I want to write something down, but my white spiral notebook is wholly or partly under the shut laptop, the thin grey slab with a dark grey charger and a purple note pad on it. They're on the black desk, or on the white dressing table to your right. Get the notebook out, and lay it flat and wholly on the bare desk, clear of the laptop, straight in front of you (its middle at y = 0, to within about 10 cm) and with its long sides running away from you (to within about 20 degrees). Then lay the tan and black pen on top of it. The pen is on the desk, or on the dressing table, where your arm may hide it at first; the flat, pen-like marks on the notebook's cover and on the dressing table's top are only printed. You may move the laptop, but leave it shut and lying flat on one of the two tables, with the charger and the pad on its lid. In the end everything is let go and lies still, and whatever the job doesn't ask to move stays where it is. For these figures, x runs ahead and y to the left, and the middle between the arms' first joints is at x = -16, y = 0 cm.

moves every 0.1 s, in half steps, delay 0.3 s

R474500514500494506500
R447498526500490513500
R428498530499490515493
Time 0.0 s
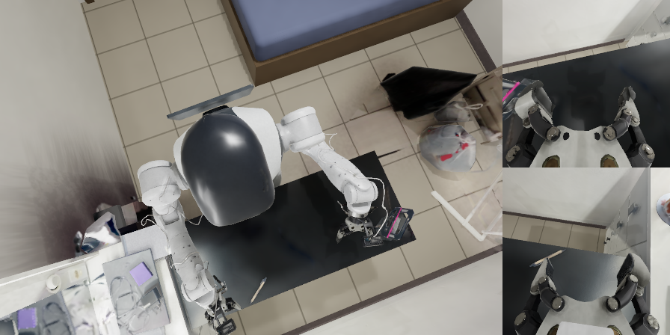C580 R480772137539560430414498450121e414760245 L609769214509561421401498487120e562758324

R430498533499488515493
R429500535499488516491
R429500535499488516495
R431500536499488515494
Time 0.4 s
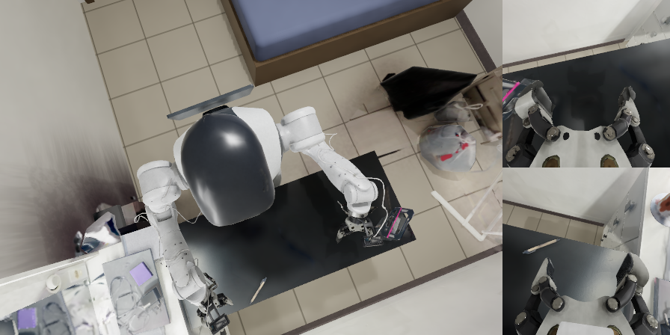C580 R469771143540563433419490442115e406759248 L609769214509561421401498487120e562758324

R430500533499490515500
R430500533499490516494
R429500535499488516500
R429498535499488516494
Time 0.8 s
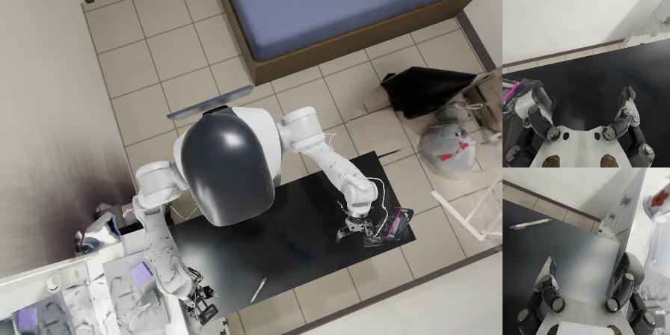C580 R455771150539566436426482436108e394755254 L609769214509561421401498487120e562758324

R429498535499488516500
R431498536499488515494
R431500534499488515500
R431500534499488515494
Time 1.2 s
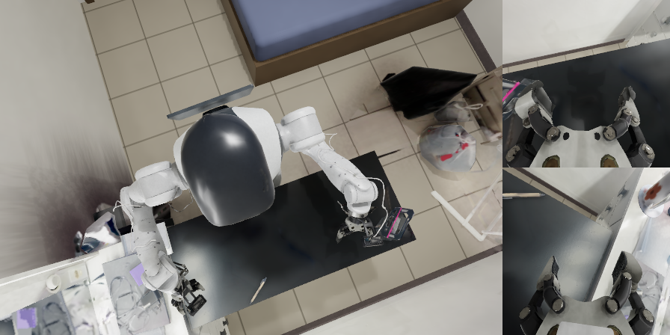C580 R442771156537570439434473430102e385750262 L609769214509561421401498487120e562758324

R431498536499490515500
R431498536499490516494
R431498534499488516500
R431500534499488515494
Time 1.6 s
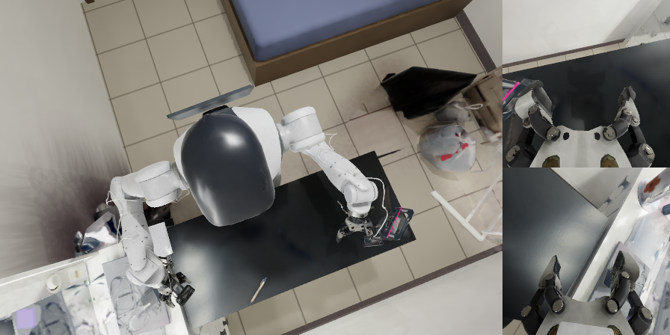C580 R428770163535573442444467424096e378745270 L609769214509561421401498487120e562758324

R431498536500490513500
R431498536499490515494e472454545
R431498534499490515500e468446544
R430502537502488518494
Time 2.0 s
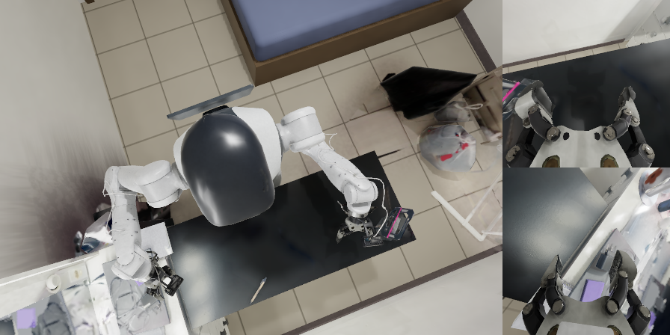C580 R415770170533576444455460420089e375740279 L609769214509561421401498487120e562758324

R428502537501488517500
R429500535499490515494
R430498533500492513500e469420542
R428502537501490515494e463402540
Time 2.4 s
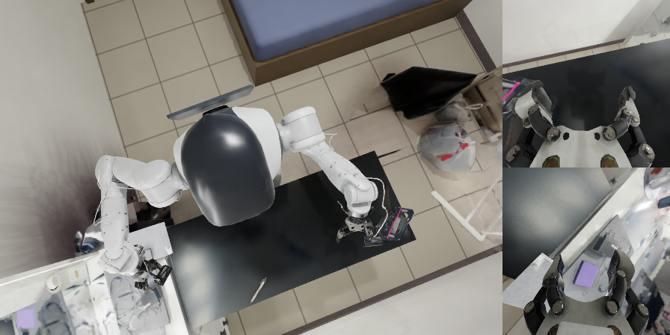C580 R402769177529579446468455416083e371731287 L609769214509561421401498487120e562758324

R425504540502488518500
R427504541502488518494
R428502537501490517500e492432531
R433502536501490515494e493432525
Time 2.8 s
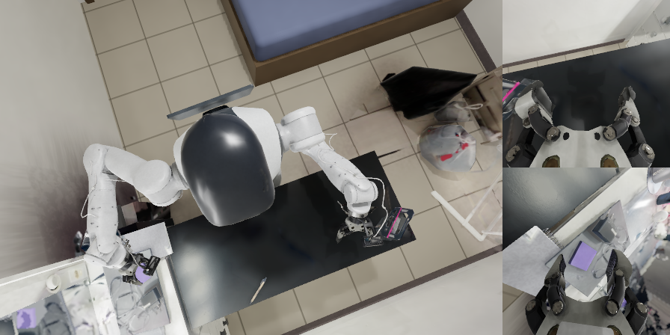C580 R389768183526581447479452415076e367719295 L609769214509561421401498487120e562758324

R442502533502492511500
R453502526503494510500
R472500514502498507500
R478500509501498504500
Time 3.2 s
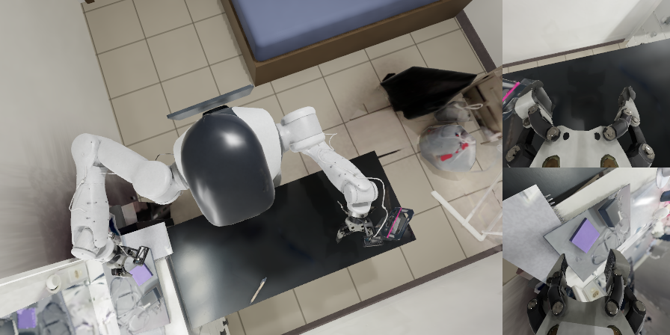C580 R377768189522583449491450414070e366708300 L609769214509561421401498487120e562758324

R477498511499496504500e500478506
R475500512501498504500
R479502512501498504500
R484500509501498504500
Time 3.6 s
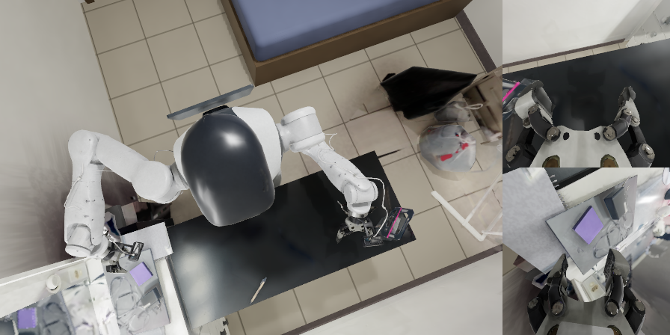C580 R372768192521584450495449414070e366705302 L609769214509561421401498487120e562758324

R484500509501498504500
R485498507
R482500509499498502500e504506506
R487500506e504512506
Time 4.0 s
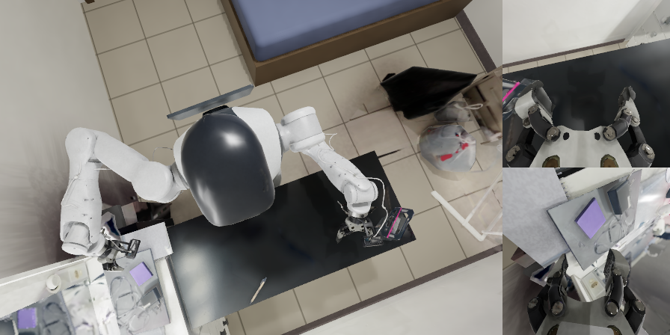C580 R369768193519585450498450414070e367702303 L609769214509561421401498487120e562758324

R496500501
hold
hold
hold
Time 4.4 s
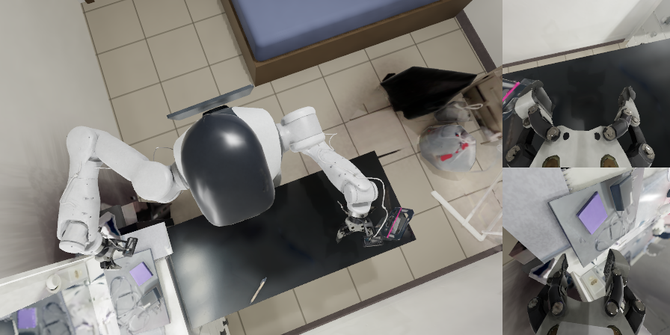C580 R367768194519585450499449414070e367702304 L609769214509561421401498487120e562758324

R478516507489498502491
R456530512478496503491
R442544527478498503489
R443544525476498502493e530546531
R445542524474496502491e531562527
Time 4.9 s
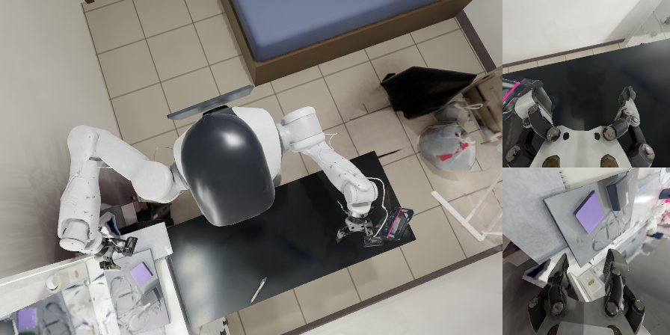C580 R363770194519580443502441419062e369704306 L609769214509561421401498487120e562758324

R448538516473498499494
R469524511485500499500
R476528509486502497495
R480528502482500496500e515542499
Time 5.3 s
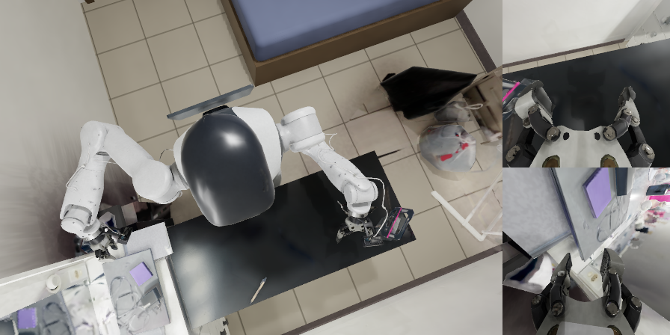C580 R352777198519568429506427432052e373710311 L609769214509561421401498487120e562758324

R475536511487504495500e513542498
R487526500487504494500
R496524499490504492500
R499522497492502493500
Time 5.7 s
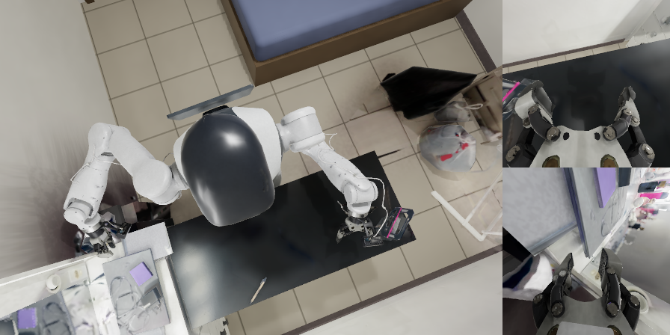C580 R348783200520560423504421439048e376716311 L609769214509561421401498487120e562758324

R499518497494502494500
R499516497494502494500
R501514496494502494500
R501514498493504496500
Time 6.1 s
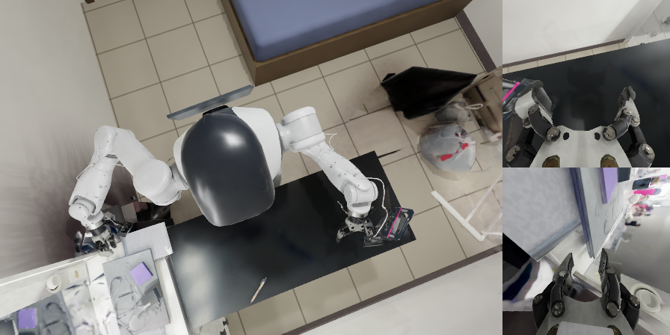C580 R347787199521555419500417444048e377721310 L609769214509561421401498487120e562758324

R501512498495502496500
R500508500
hold
hold
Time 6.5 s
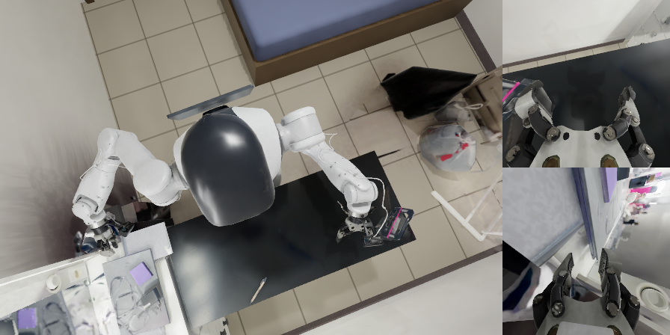C580 R347790199521551417496415447048e378724309 L609769214509561421401498487120e562758324

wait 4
R507504479
R512508460
R515506450
R514504454
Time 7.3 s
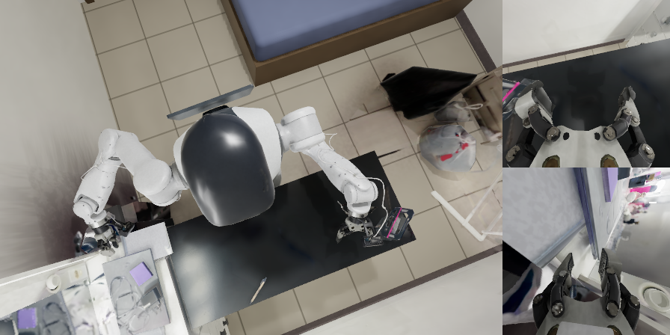C580 R347790198521551416496415447048e378725308 L609769214509561421401498487120e562758324

R511500461498500499495
R511496468498500499495
R505492480500500500489
R504484489500500500491
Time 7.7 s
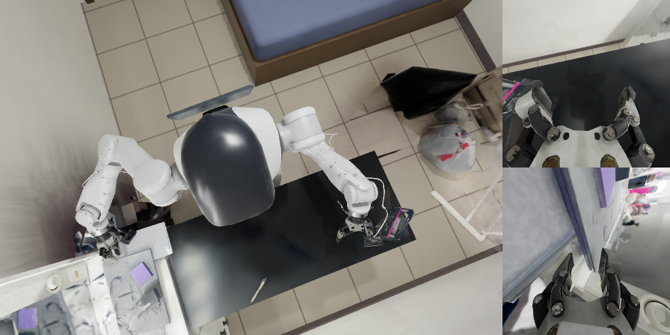C580 R350791189522550416496415448046e376727304 L609769214509561421401498487120e562758324

R503484486500500500492
R505486479
R509486461
R518484447
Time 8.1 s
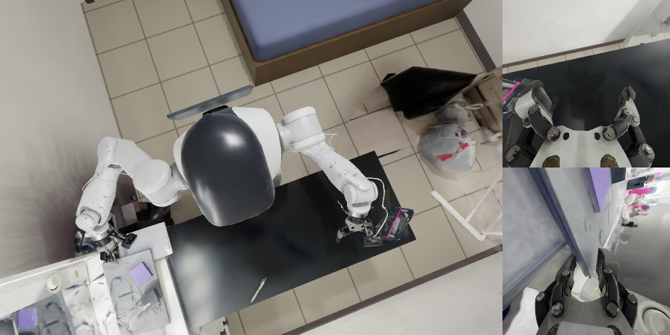C580 R351790186522551417495415447036e375728302 L609769214509561421401498487120e562758324

R524484436
R524484434
R523488434
R522492436
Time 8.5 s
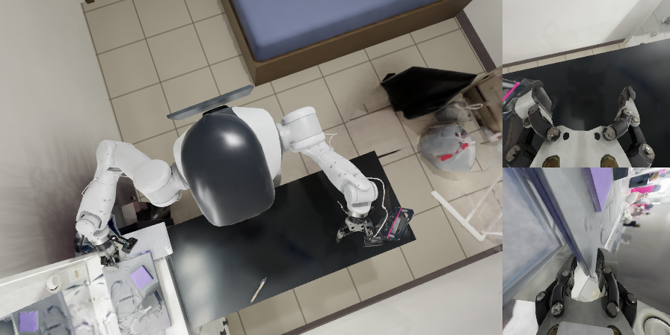C580 R352791180521552417495416446035e374729298 L609769214509561421401498487120e562758324

R517490457
R515492461
R514496460
R517494457
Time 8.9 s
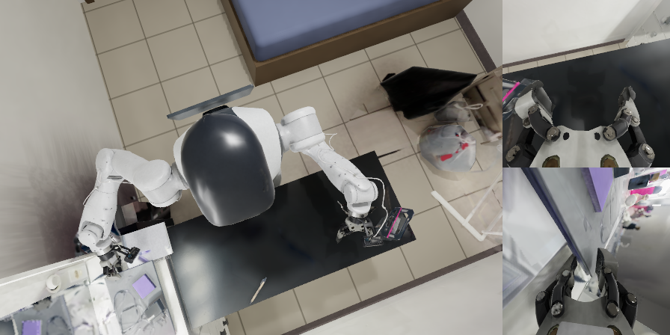C580 R355792170521552417495416446035e372732291 L609769214509561421401498487120e562758324

R514490467
R510490472
R509488473
R510486472
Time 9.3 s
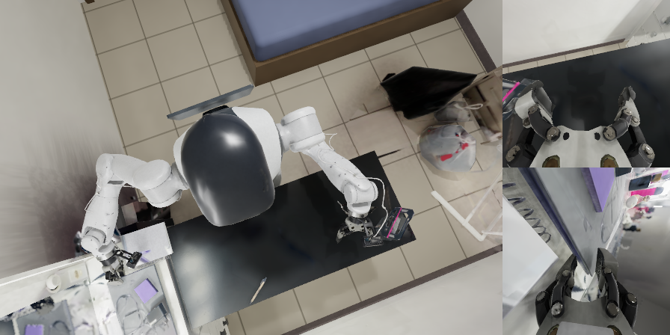C580 R357794165521552417495416446035e372734287 L609769214509561421401498487120e562758324

R510486472
R509486473
R511488474
R510488478
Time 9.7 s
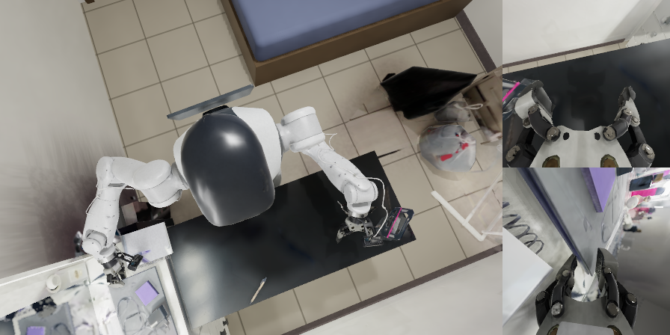C580 R357795163521552417495416446035e372734285 L609769214509561421401498487120e562758324

R508488484e494494494
R506488489e493492496
R504488493
R504488493
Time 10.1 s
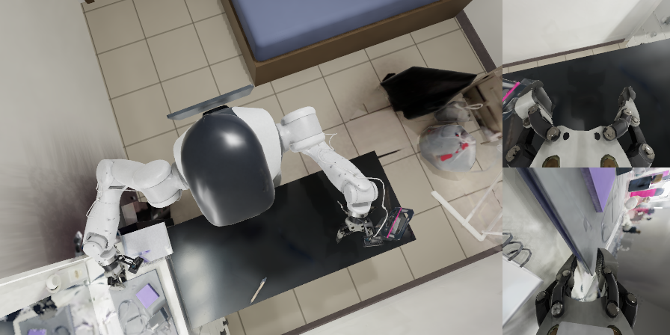C580 R358795160521551417495416447035e372735283 L609769214509561421401498487120e562758324

R504488493
R504488493
R504488493
R504488493
R495488509
R486486523
R476488538
R474486544
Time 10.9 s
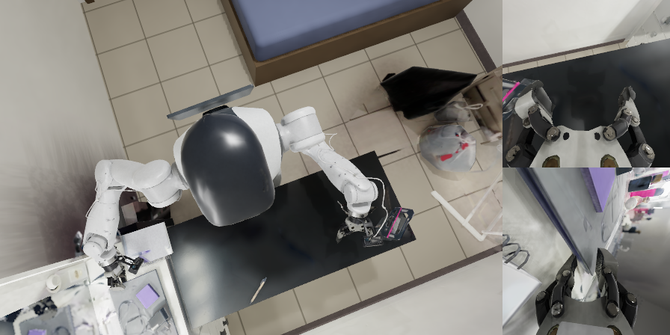C580 R358794160522551417496415447035e371734284 L609769214509561421401498487120e562758324

R474484557
R474478565
R475476567501502503504
R478480571
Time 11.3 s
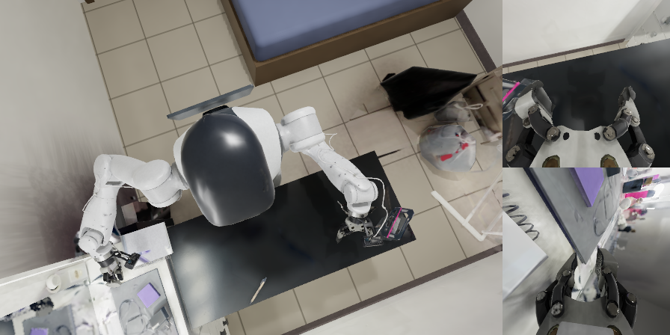C580 R355789167523549416496414449034e371731290 L609769214509561421401498487120e562758324

R483488575499500502505
R484494577495498502500
R485504581495498502500
R487508582495498502500
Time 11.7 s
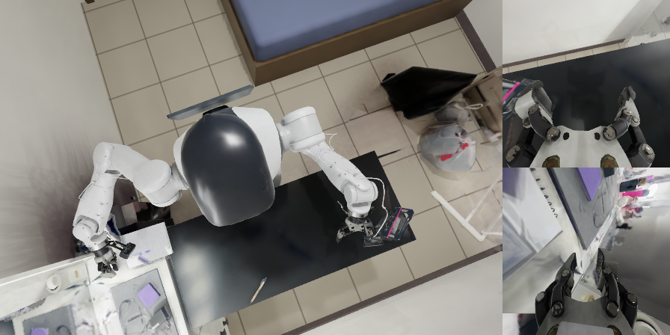C580 R352783179523547415497413451037e373727299 L609769214509561421401498487120e562758324

R487506580495498502500
R487508582495498502500
R486508584493498502506
R486510584493498502506
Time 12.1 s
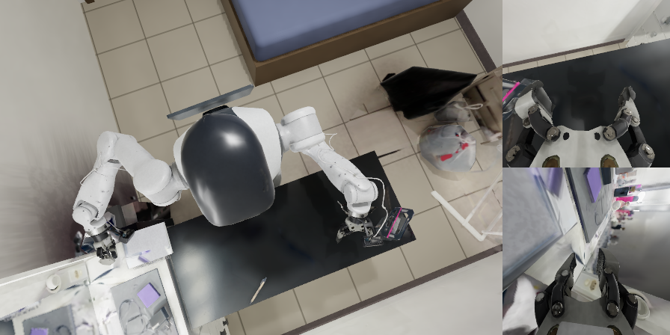C580 R351782193526541413500410457039e378725308 L609769214509561421401498487120e562758324

R489510581493500502506e519486530
R492512578493500502500e520488528
R507520572493498502500
R513524566491500501500
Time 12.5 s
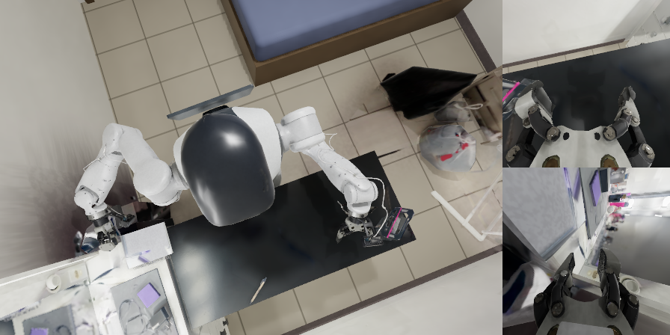C580 R350781208528534410503406465045e383724315 L609769214509561421401498487120e562758324

R528530554488500498500
R539534547486500497500
R550538540484500497500
R551540536484502497500
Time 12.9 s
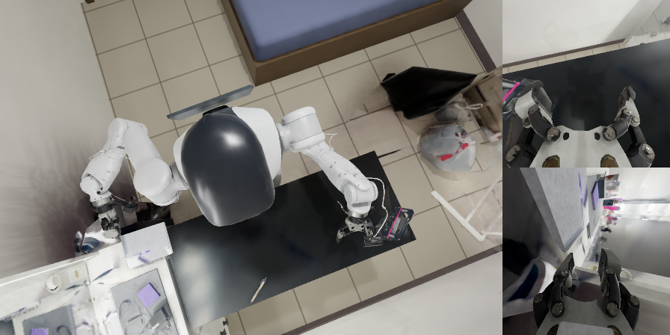C580 R354784219530527408505404474046e388725319 L609769214509561421401498487120e562758324

R532530524492502497500
R528526518492502497500
R530522519490502499500
R531528519493502496500
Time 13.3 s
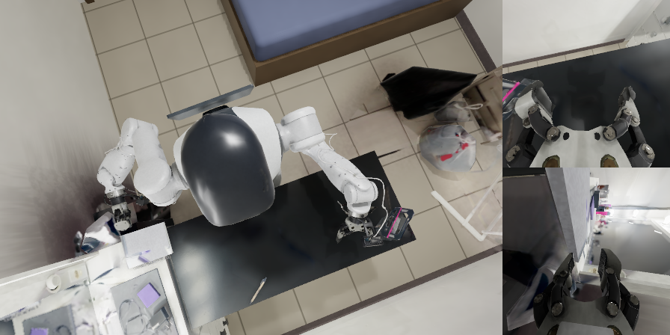C580 R363789225531516406505401484046e395731321 L609769214509561421401498487120e562758324

R520522515
R516518510497502497500
R516518510497502497500
R514518507497502497500
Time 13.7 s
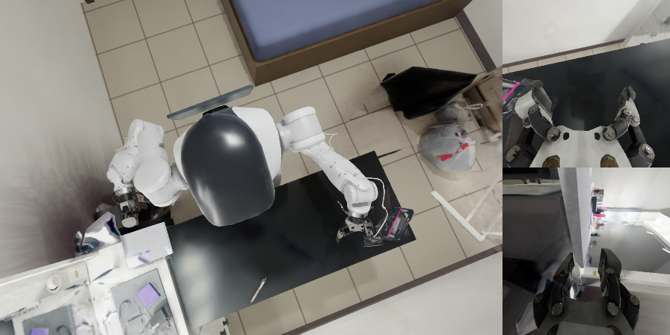C580 R368792227531510405504400491046e399734320 L609769214509561421401498487120e562758324

R513516506
R513516506499502497500
R512518508497502497500
R512518508
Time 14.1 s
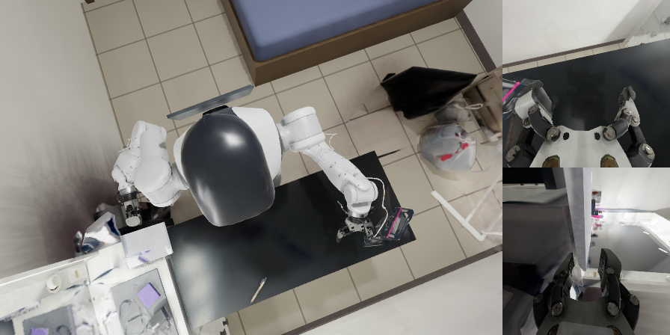C580 R371794228531506405504400495046e401737320 L609769214509561421401498487120e562758324

R508514507
R504510506
R501508504
R501506504
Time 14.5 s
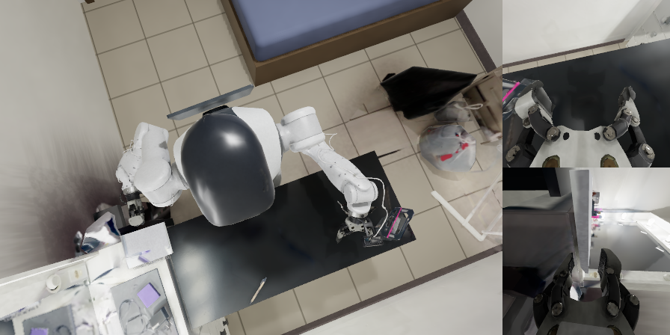C580 R373795228531504405503400497046e402738319 L609769214509561421401498487120e562758324

R500506506
R500506506
R499504504
hold
hold
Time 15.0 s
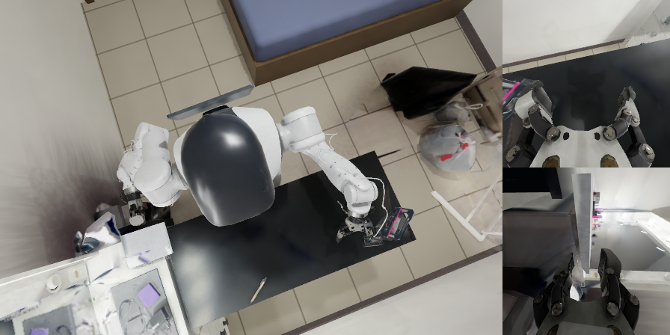C580 R373796228530504405502400497046e403738319 L609769214509561421401498487120e562758324

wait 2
R505504485500498500496
R508508469
R510504463501500498493
R511500468501500498495
R510498476498498499494
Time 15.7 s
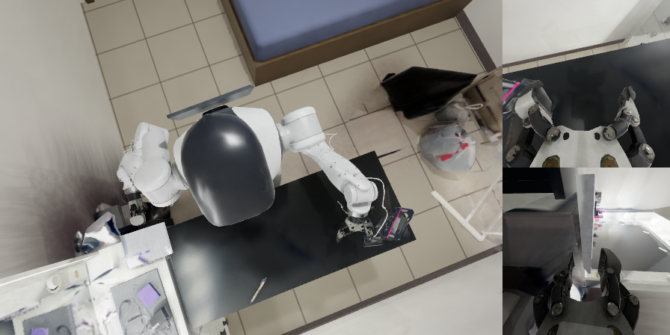C580 R374797227531505405502400495043e402739319 L609769214509561421401498487120e562758324

R507498479
R503496484
R503496492e510508497
R502496494500500500463e509506499
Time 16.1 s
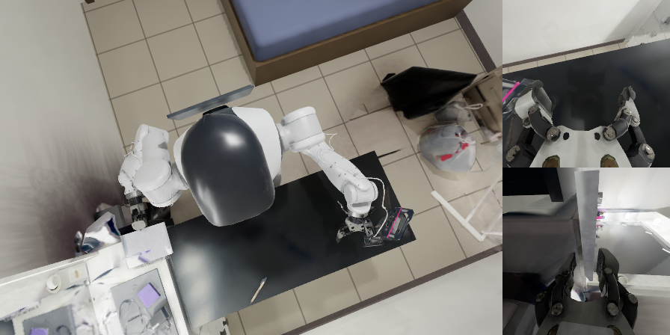C580 R375798222531505405501400495037e402740317 L609769214509561421401498487120e562758324

R499496496497502501463
R499496496497500501476
R501500498500500500481
R501500498500500500481
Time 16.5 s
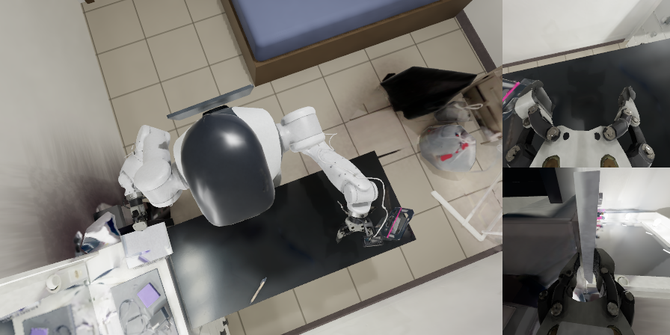C580 R376797221531505405502400495019e403741317 L609769214509561421401498487120e562758324

R501500498500500500481
R500492500
R500486500
R503476499
R505466498
R507456498
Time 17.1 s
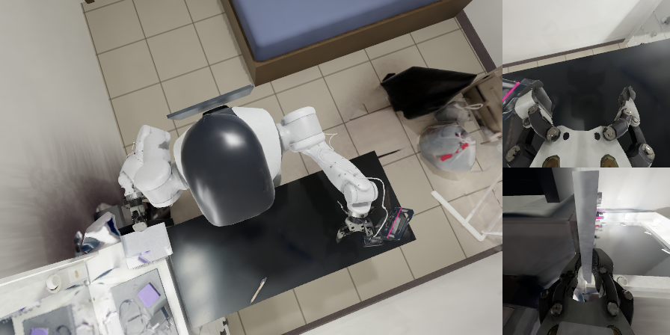C580 R376797221531506405501400495019e404740318 L609769214509561421401498487120e562758324

R511452498
R507466498
R501482498
R496490499
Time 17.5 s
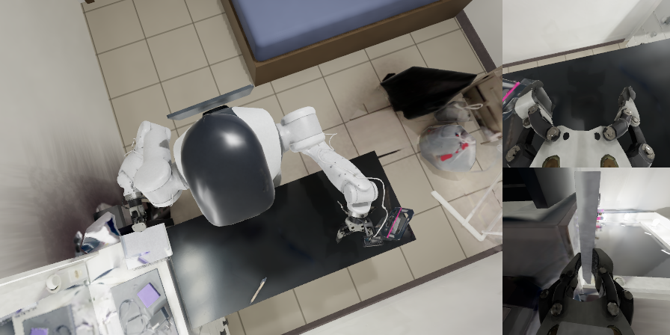C580 R378791221531506405501400494019e405737321 L609769214509561421401498487120e562758324

R496492499
R497492497
R497492497
R499492497
R499494497
hold
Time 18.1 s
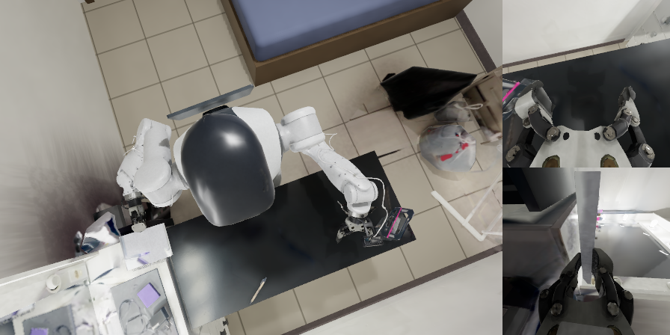C580 R378789221531506405501400494019e405736322 L609769214509561421401498487120e562758324

hold
hold
R522498499502496501490
R541494497504490501490
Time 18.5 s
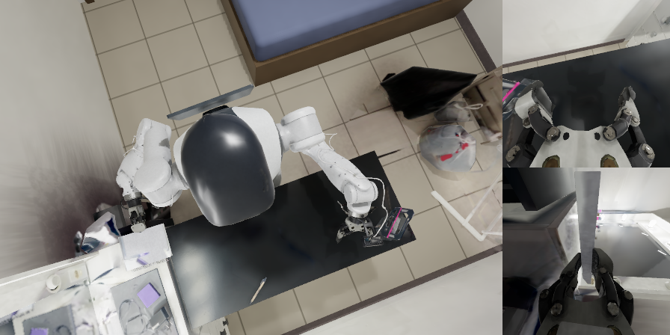C580 R378789221531505405502400495019e406736323 L609769214509561421401498487120e562758324

R559496495506486500490
R560498493506484502490
R565498490504478501490
R568500487504474501490
R572502482505470504490
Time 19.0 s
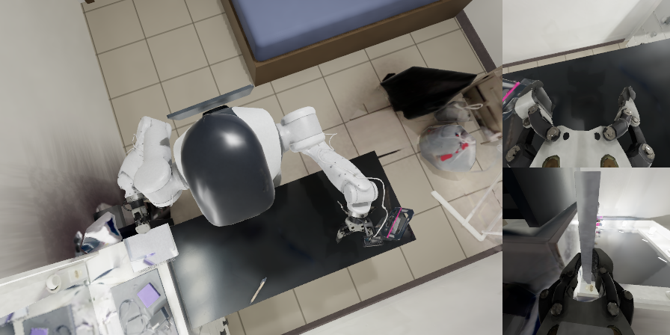C580 R387788220538509408504400492019e406734324 L609769214509561421401498487120e562758324

R573502478505468504490
R573500478503466503490
R575500479503466503490
R575500477504468501490e458502473
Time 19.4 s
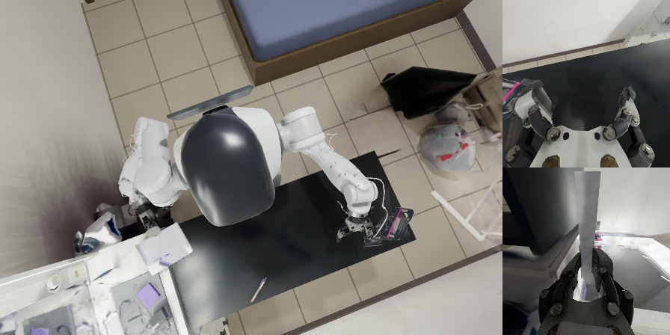C580 R400788217555513417508401490019e402734322 L609769214509561421401498487120e562758324

R575500477504468501490e458504469
R574502481503468503490
R574502481503468503490
R574500481503468503490
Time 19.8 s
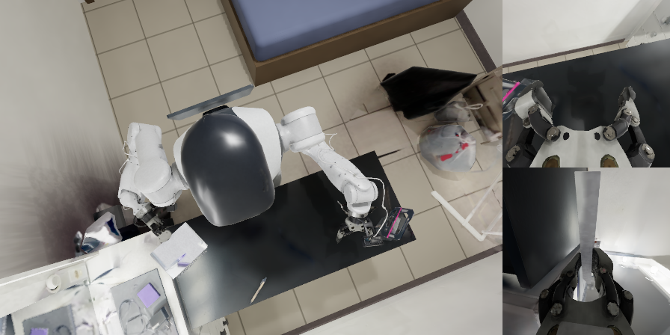C580 R414788212571516432512401489019e395735317 L609769214509561421401498487120e562758324

R574500481501468503490
R576500482501468503490
R576502482501468503490
R575500483501470503490
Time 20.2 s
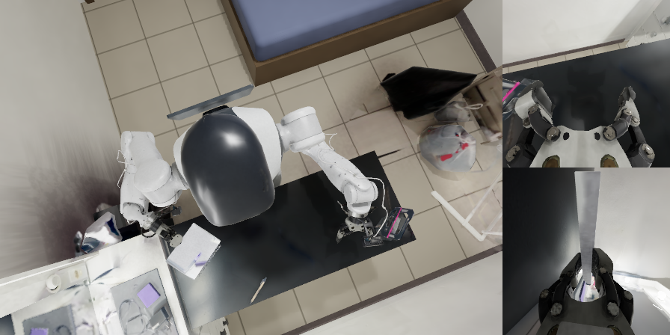C580 R428789209584520449517402490019e389738309 L609769214509561421401498487120e562758324

R573502485501470503490
R575502485499470502490e475516432
R573502485499470502490e475516426
R572504487501470503490
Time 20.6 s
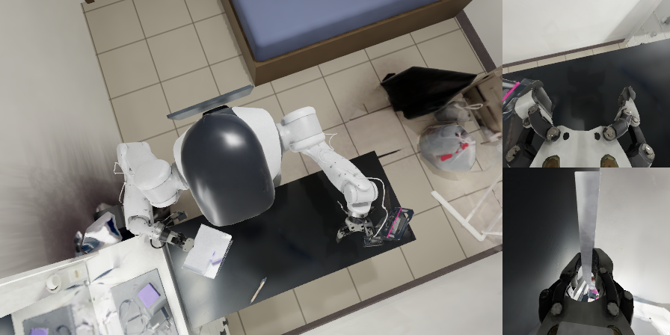C580 R442789206592523468522403493019e384741298 L609769214509561421401498487120e562758324

R572504487501472503490
R573502485499472502490
R573502485499472502490e498516413
R571502484499472502490e500512407
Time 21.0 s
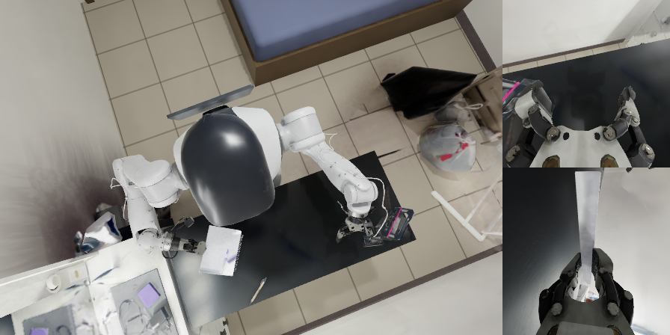C580 R456790203596524487524403497019e381745284 L609769214509561421401498487120e562758324

R570504486501472503490
R572504487501472503490
R573502483499472502490
R570502482499474502490e527506408
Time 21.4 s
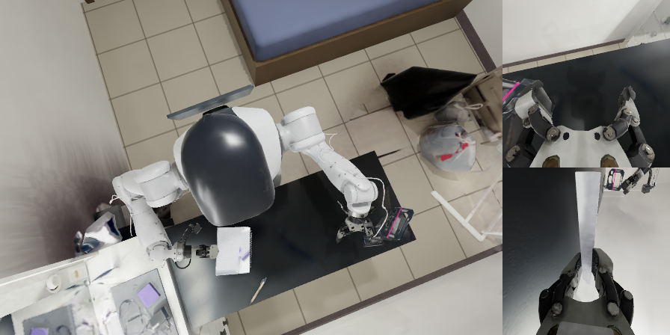C580 R470791201596526505526403501019e383748268 L609769214509561421401498487120e562758324

R567506485499476502490e527498410
R552514490499480504490
R546520495499484502490
R528516499502490501490
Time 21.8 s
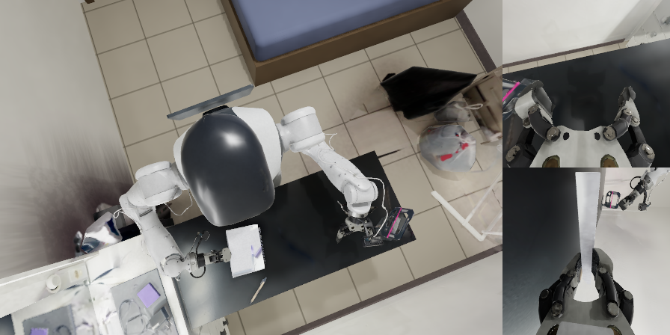C580 R483791198594527522526404507019e389752253 L609769214509561421401498487120e562758324

R523516501502494501490e507490467
R523520501501494503490e504486463
R520522503501492504490
R512516502501496504490
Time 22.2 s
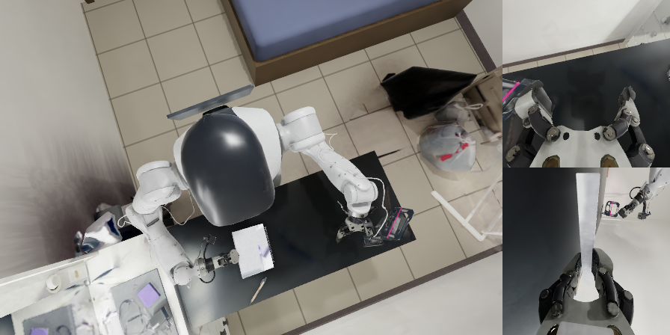C580 R490793197592526529524403509019e394752245 L609769214509561421401498487120e562758324

R507518504500498506507
R504522506499498510500e493488485
R506522508499498510500e491486484
R504518508498498512514
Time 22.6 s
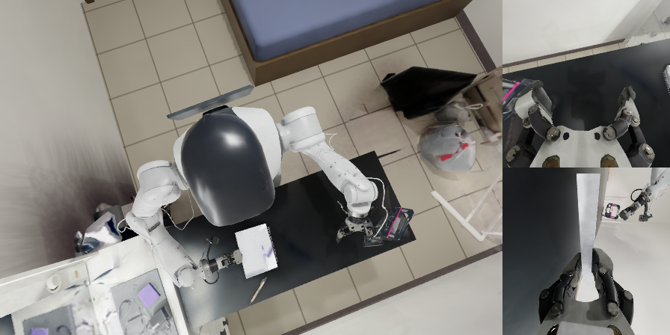C580 R493795197591528531526404510019e395750240 L609769214509561421401498487120e562758324

R506520506498498512506
R507516504496498511500
R503510503497500508500
R503502503e494492494
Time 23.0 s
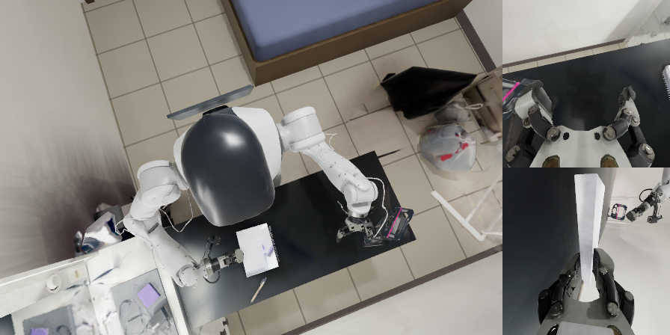C580 R494799198588535531533406512028e394749239 L609769214509561421401498487120e562758324

R499504502e496494492
R499504504
hold
hold
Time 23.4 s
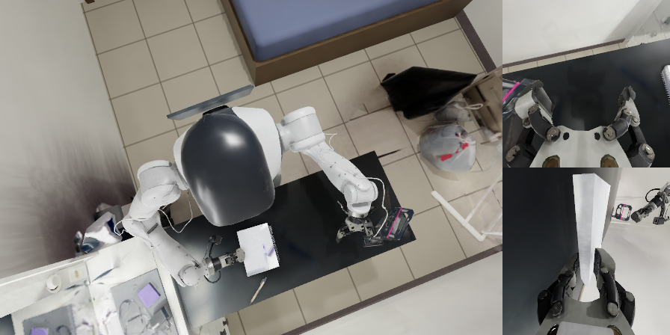C580 R494800198588537530535407512026e394748238 L609769214509561421401498487120e562758324

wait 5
R487500494
R474502489
R468498483
R469494479499502504500
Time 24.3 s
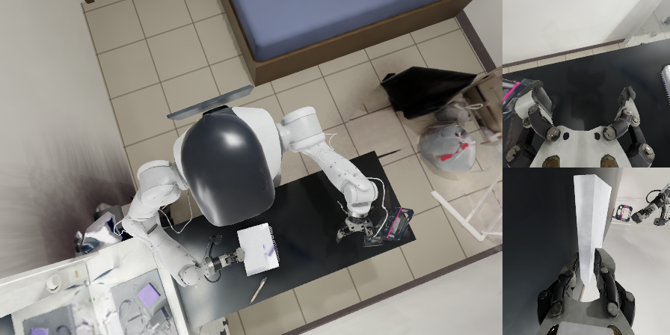C580 R494800198587538531536407513026e393748238 L609769214509561421401498487120e562758324

R477470463495508515508
R484446448493512525508
R498440444490514528510e470452469
R505456449494516530505e483458464
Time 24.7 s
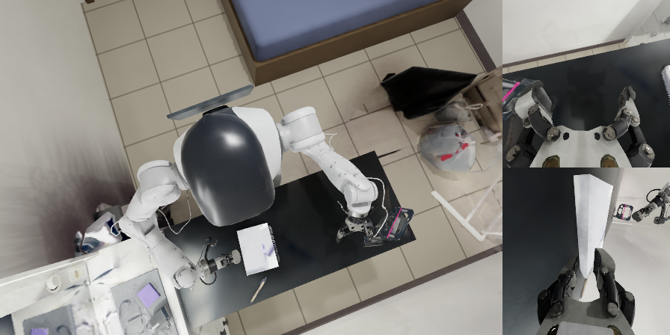C580 R488799194586542529541409512027e390744236 L609769214509561421401498487120e562758324

R514474460498516531505
R519484462500518530500
R525490464501520528500
R529496465503520528500
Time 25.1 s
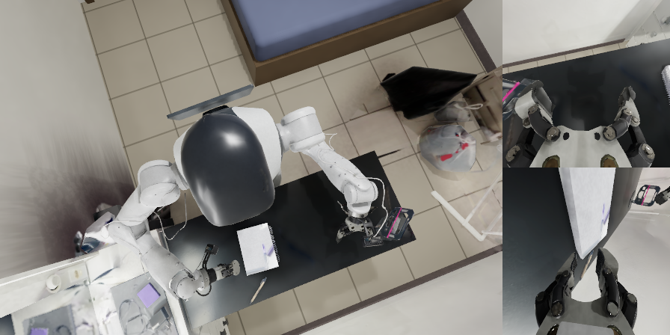C580 R488791184577562518561421508037e387738231 L609769214509561421401498487120e562758324

R530498468503520528500e536486455
R531498466504520527500e540480450
R527500465503520528500
R529500464505520529500
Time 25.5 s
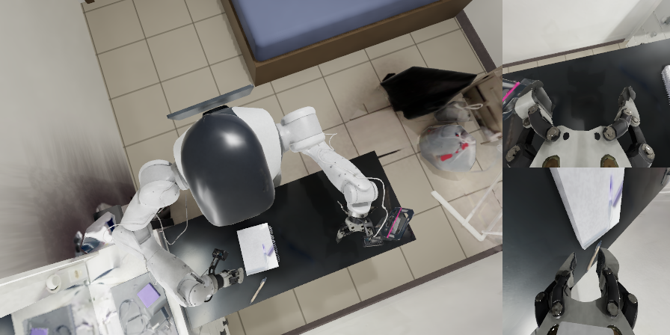C580 R493790177564576508577436495038e393737224 L609769214509561421401498487120e562758324

R531500464505520529505
R529502464503522528505e548366402
R512508453502526539500e566332398
R505510441502530545500e597338413
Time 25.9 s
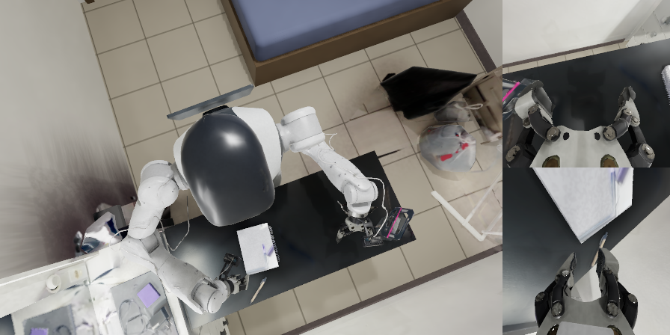C580 R499790171550586505585452481040e403730214 L609769214509561421401498487120e562758324

R508506433501530547500e627352431
R508502427499532546500e646370455
R511500430495528540500e646402480
R515502444494520530500
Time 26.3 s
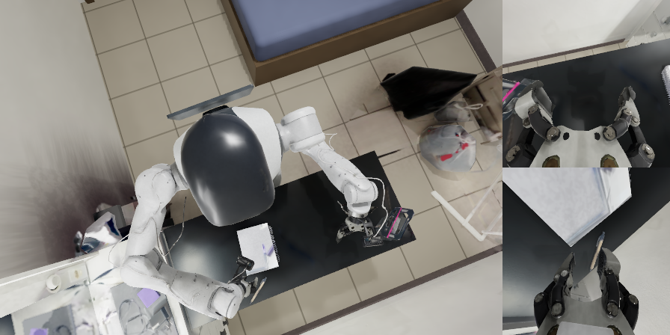C580 R504793168532595505589471466043e417711202 L609769214509561421401498487120e562758324

R513508462497514520500
R510508472499512515500
R508506477498510512500
R507506479498508512500
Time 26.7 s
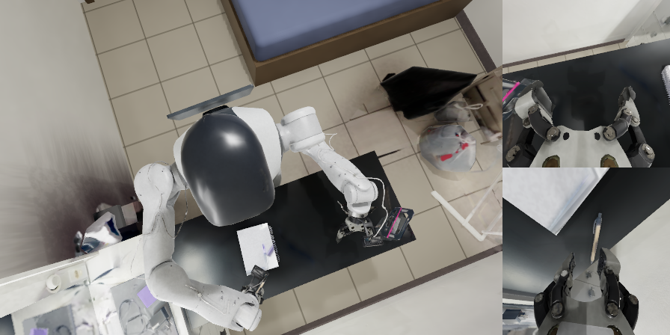C580 R507794158512599501587490451043e441696198 L609769214509561421401498487120e562758324

R508506484499506510500
R506504481497506509500
R504504482497506508500
R505506485497506508500
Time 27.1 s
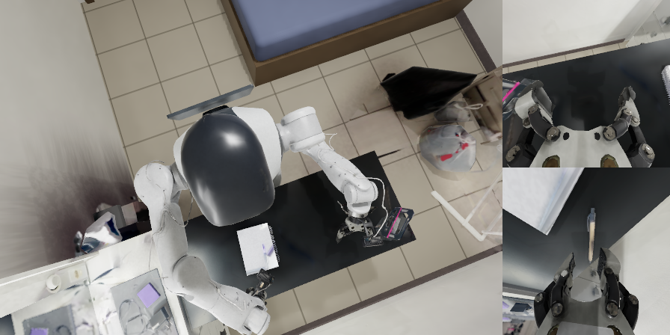C580 R509796155505600501584497446043e455695202 L609769214509561421401498487120e562758324

R501506490498502506500
R498504493496498505500
R497500497
hold
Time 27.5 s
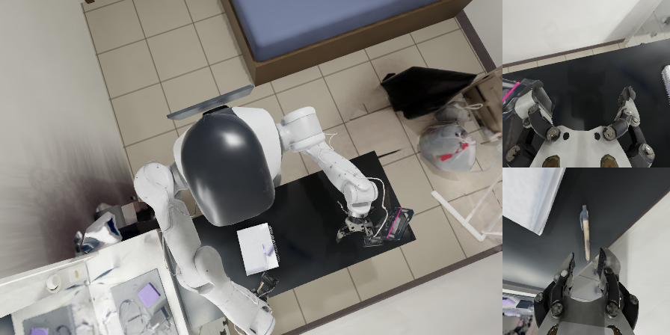C580 R510796153501600501582500443043e464695206 L609769214509561421401498487120e562758324

hold
hold
hold
R502520501
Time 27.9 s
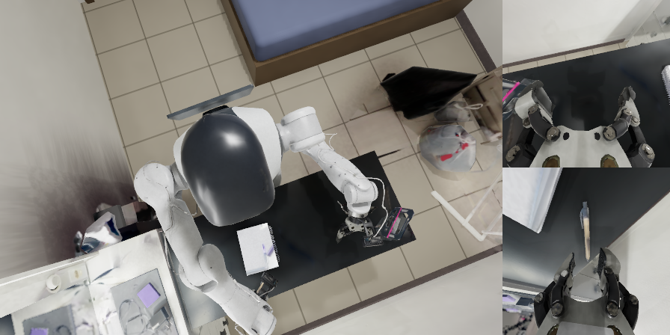C580 R510797153500600500582500443043e465696207 L609769214509561421401498487120e562758324

R499540502
R496546507
R497538508
R499524502
R499518502
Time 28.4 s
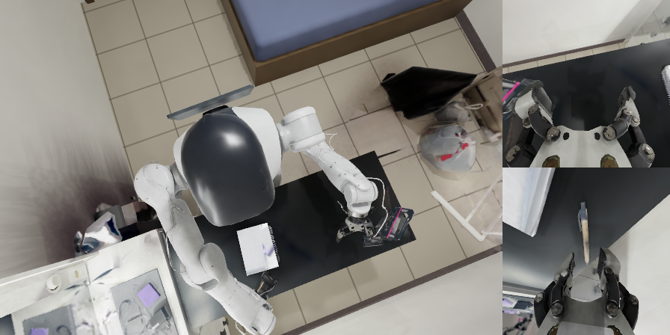C580 R510802153500600500582500443043e466700207 L609769214509561421401498487120e562758324

R499514502
R499514504
R499510504
R499506502e510508508
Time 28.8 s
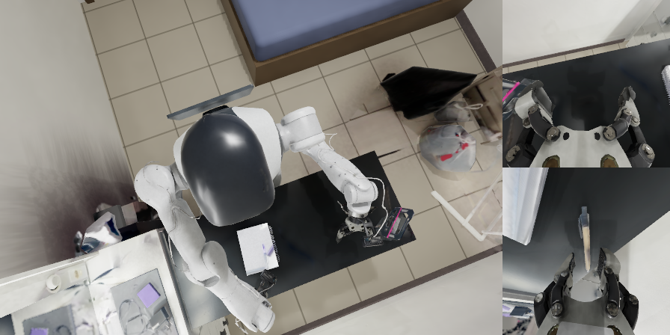C580 R510805153501600500582499443043e466704208 L609769214509561421401498487120e562758324

R499506504502498501460e508506507
R497506503501498503460
R497506503501500503469
R499504504502500501488
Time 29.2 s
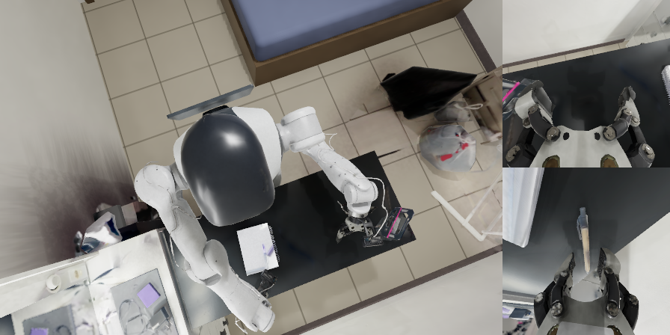C580 R510806153501600500582499443031e467706209 L609769214509561421401498487120e562758324

R499504504500500500491
R499504504500500500491
R499504504502500501491
R499480504
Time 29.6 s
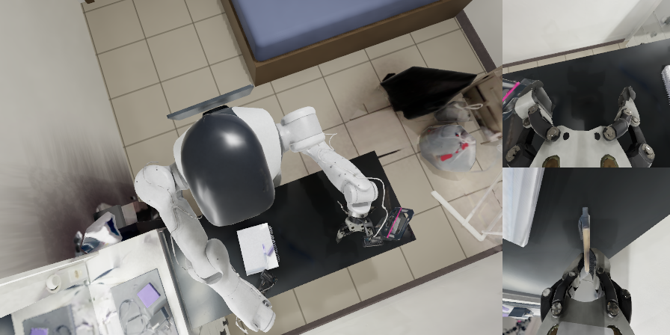C580 R510806153500600500582500443009e467706209 L609769214509561421401498487120e562758324

R499458504
R499440497
R501432490
R500458494
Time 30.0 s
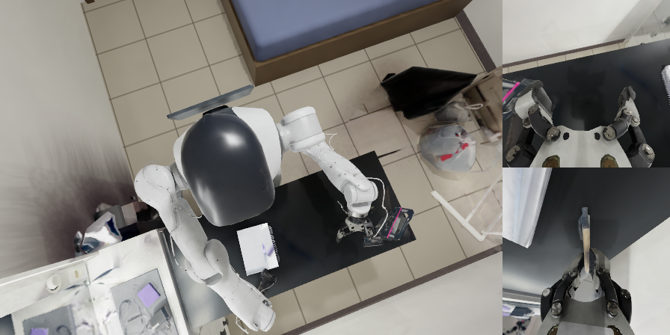C580 R510804154499600501582501443009e467702208 L609769214509561421401498487120e562758324

R500480494
R499496497
R501496496
R501496496
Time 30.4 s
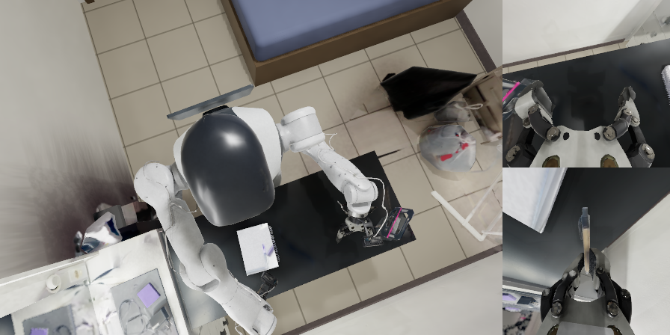C580 R509796154500600501582501443009e466694207 L609769214509561421401498487120e562758324

R501496496
R501496496
hold
hold
hold
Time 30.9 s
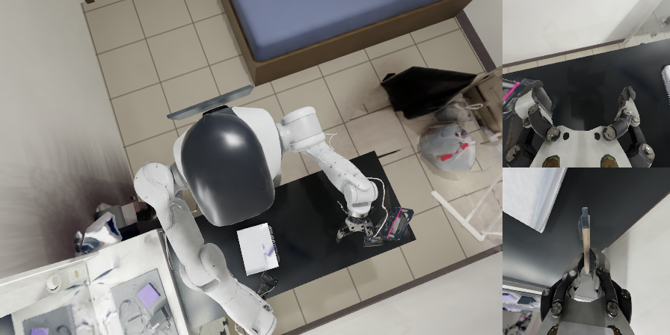C580 R510795153500600501582500443009e466694207 L609769214509561421401498487120e562758324

hold
R499494527
R498486554
R500480570500494500491
R498480567500490500491
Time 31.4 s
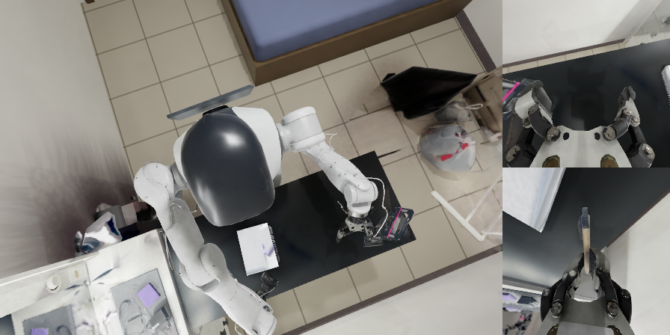C580 R510795154500600500582500443009e466691207 L609769214509561421401498487120e562758324

R500486570502486501491
R501488570500480500491
R501492570500476500491
R500496570500472500491
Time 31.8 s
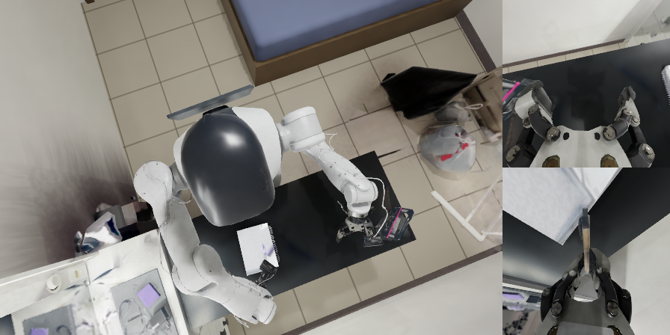C580 R509793168500600500585501447009e465678209 L609769214509561421401498487120e562758324

R501496570500472500491
R502496575500472500491e488474504
R501498570500472500491e485480499
R503500566503476499491
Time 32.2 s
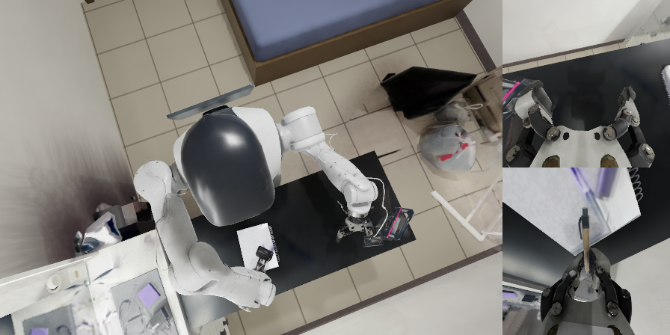C580 R509792182500600500593500464009e465671211 L609769214509561421401498487120e562758324

R503500541501486498491
R502506532500490500491
R500512530500492500491
R502514532500492500491e492512491
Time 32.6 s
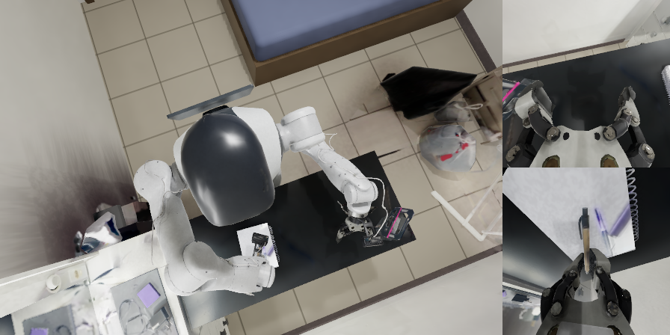C580 R509793194500600500598500479009e464667212 L609769214509561421401498487120e562758324

R502510520e486512487
R502512518
R502514513
R499514515
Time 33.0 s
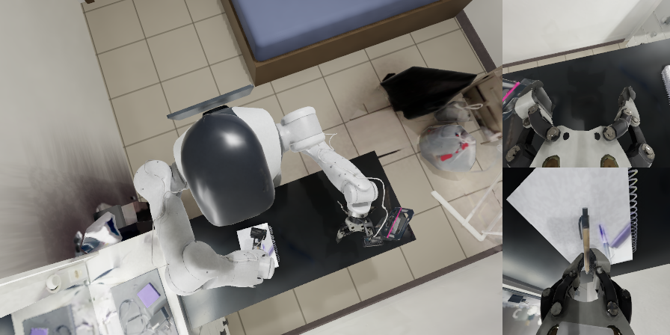C580 R509795198499600500599501483009e464668211 L609769214509561421401498487120e562758324

R500514513
R500514513e493516489
R500514513e491516489
R502512513
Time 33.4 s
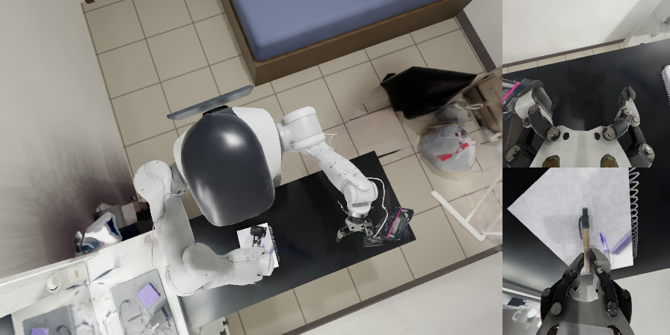C580 R509797200500600500599500483009e463670210 L609769214509561421401498487120e562758324

R502506507
R503502503
hold
hold
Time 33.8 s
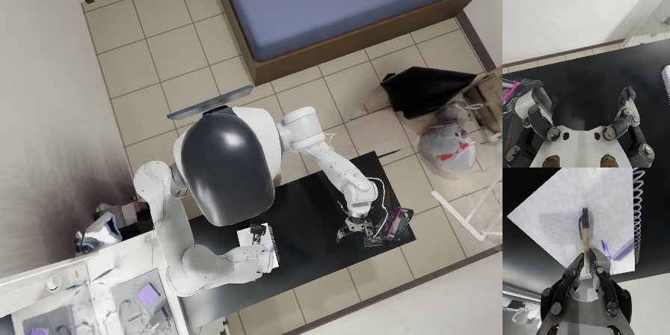C580 R509799201499600500599501484009e463672209 L609769214509561421401498487120e562758324

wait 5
R500500500500498500523
R500500500500498500523
R499500502500500500518
hold
hold
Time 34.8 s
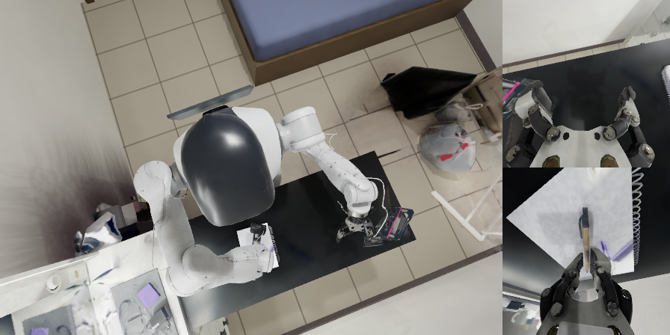C580 R509799202500600500599500484027e463673209 L609769214509561421401498487120e562758324

hold
hold
R498462499500500500514
R499424497500500500514
R493400485499500497525
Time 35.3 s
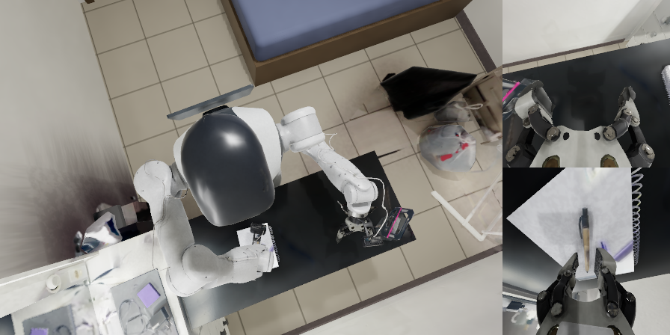C580 R509800202500600500599500484030e462670209 L609769214509561421401498487120e562758324

R480400478499500497518
R466400469498500499529
R461398466498502499520
R475436475499502497512
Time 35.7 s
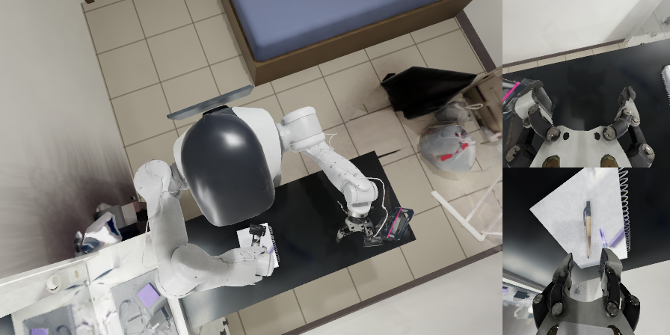C580 R507783201500600500599501485057e456661212 L609769214509561421401498487120e562758324

R493476489
hold
hold
hold
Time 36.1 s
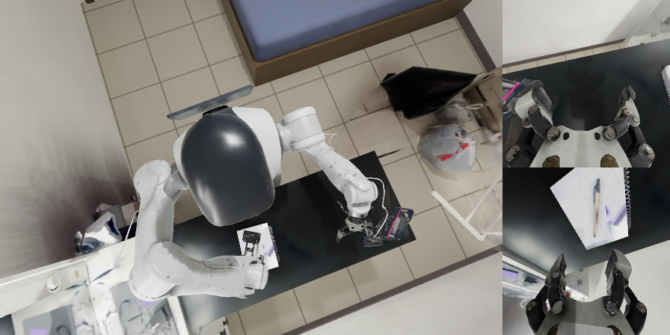C580 R502771196500600500599500484076e448652214 L609769214509561421401498487120e562758324

hold
hold
hold
hold
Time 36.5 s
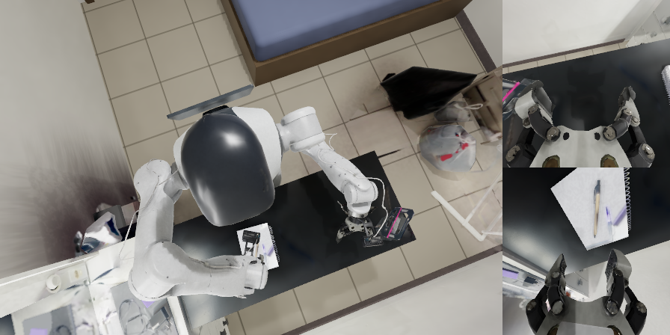C580 R502771196500600500599500484076e448652214 L609769214509561421401498487120e562758324

hold
hold
hold
hold
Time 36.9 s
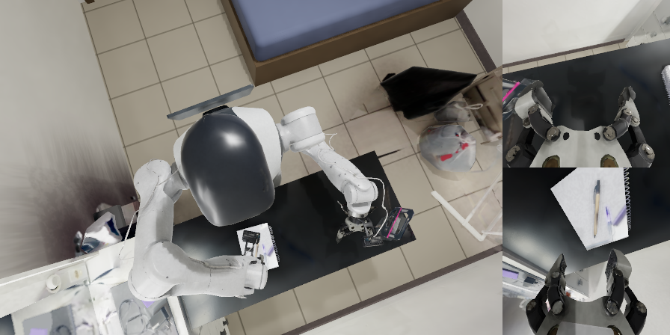C580 R502771196500600500599500484076e448652214 L609769214509561421401498487120e562758324

hold
hold
hold
hold
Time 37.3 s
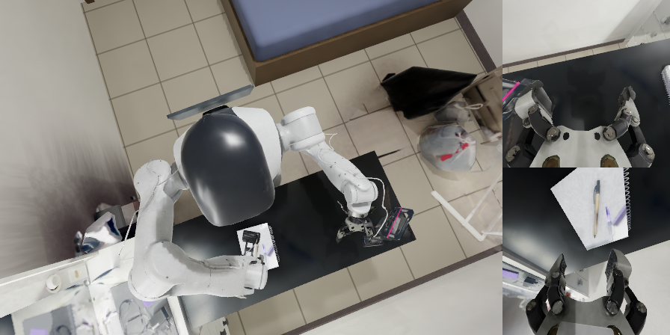C580 R502771196500600500599500484076e448652214 L609769214509561421401498487120e562758324

done
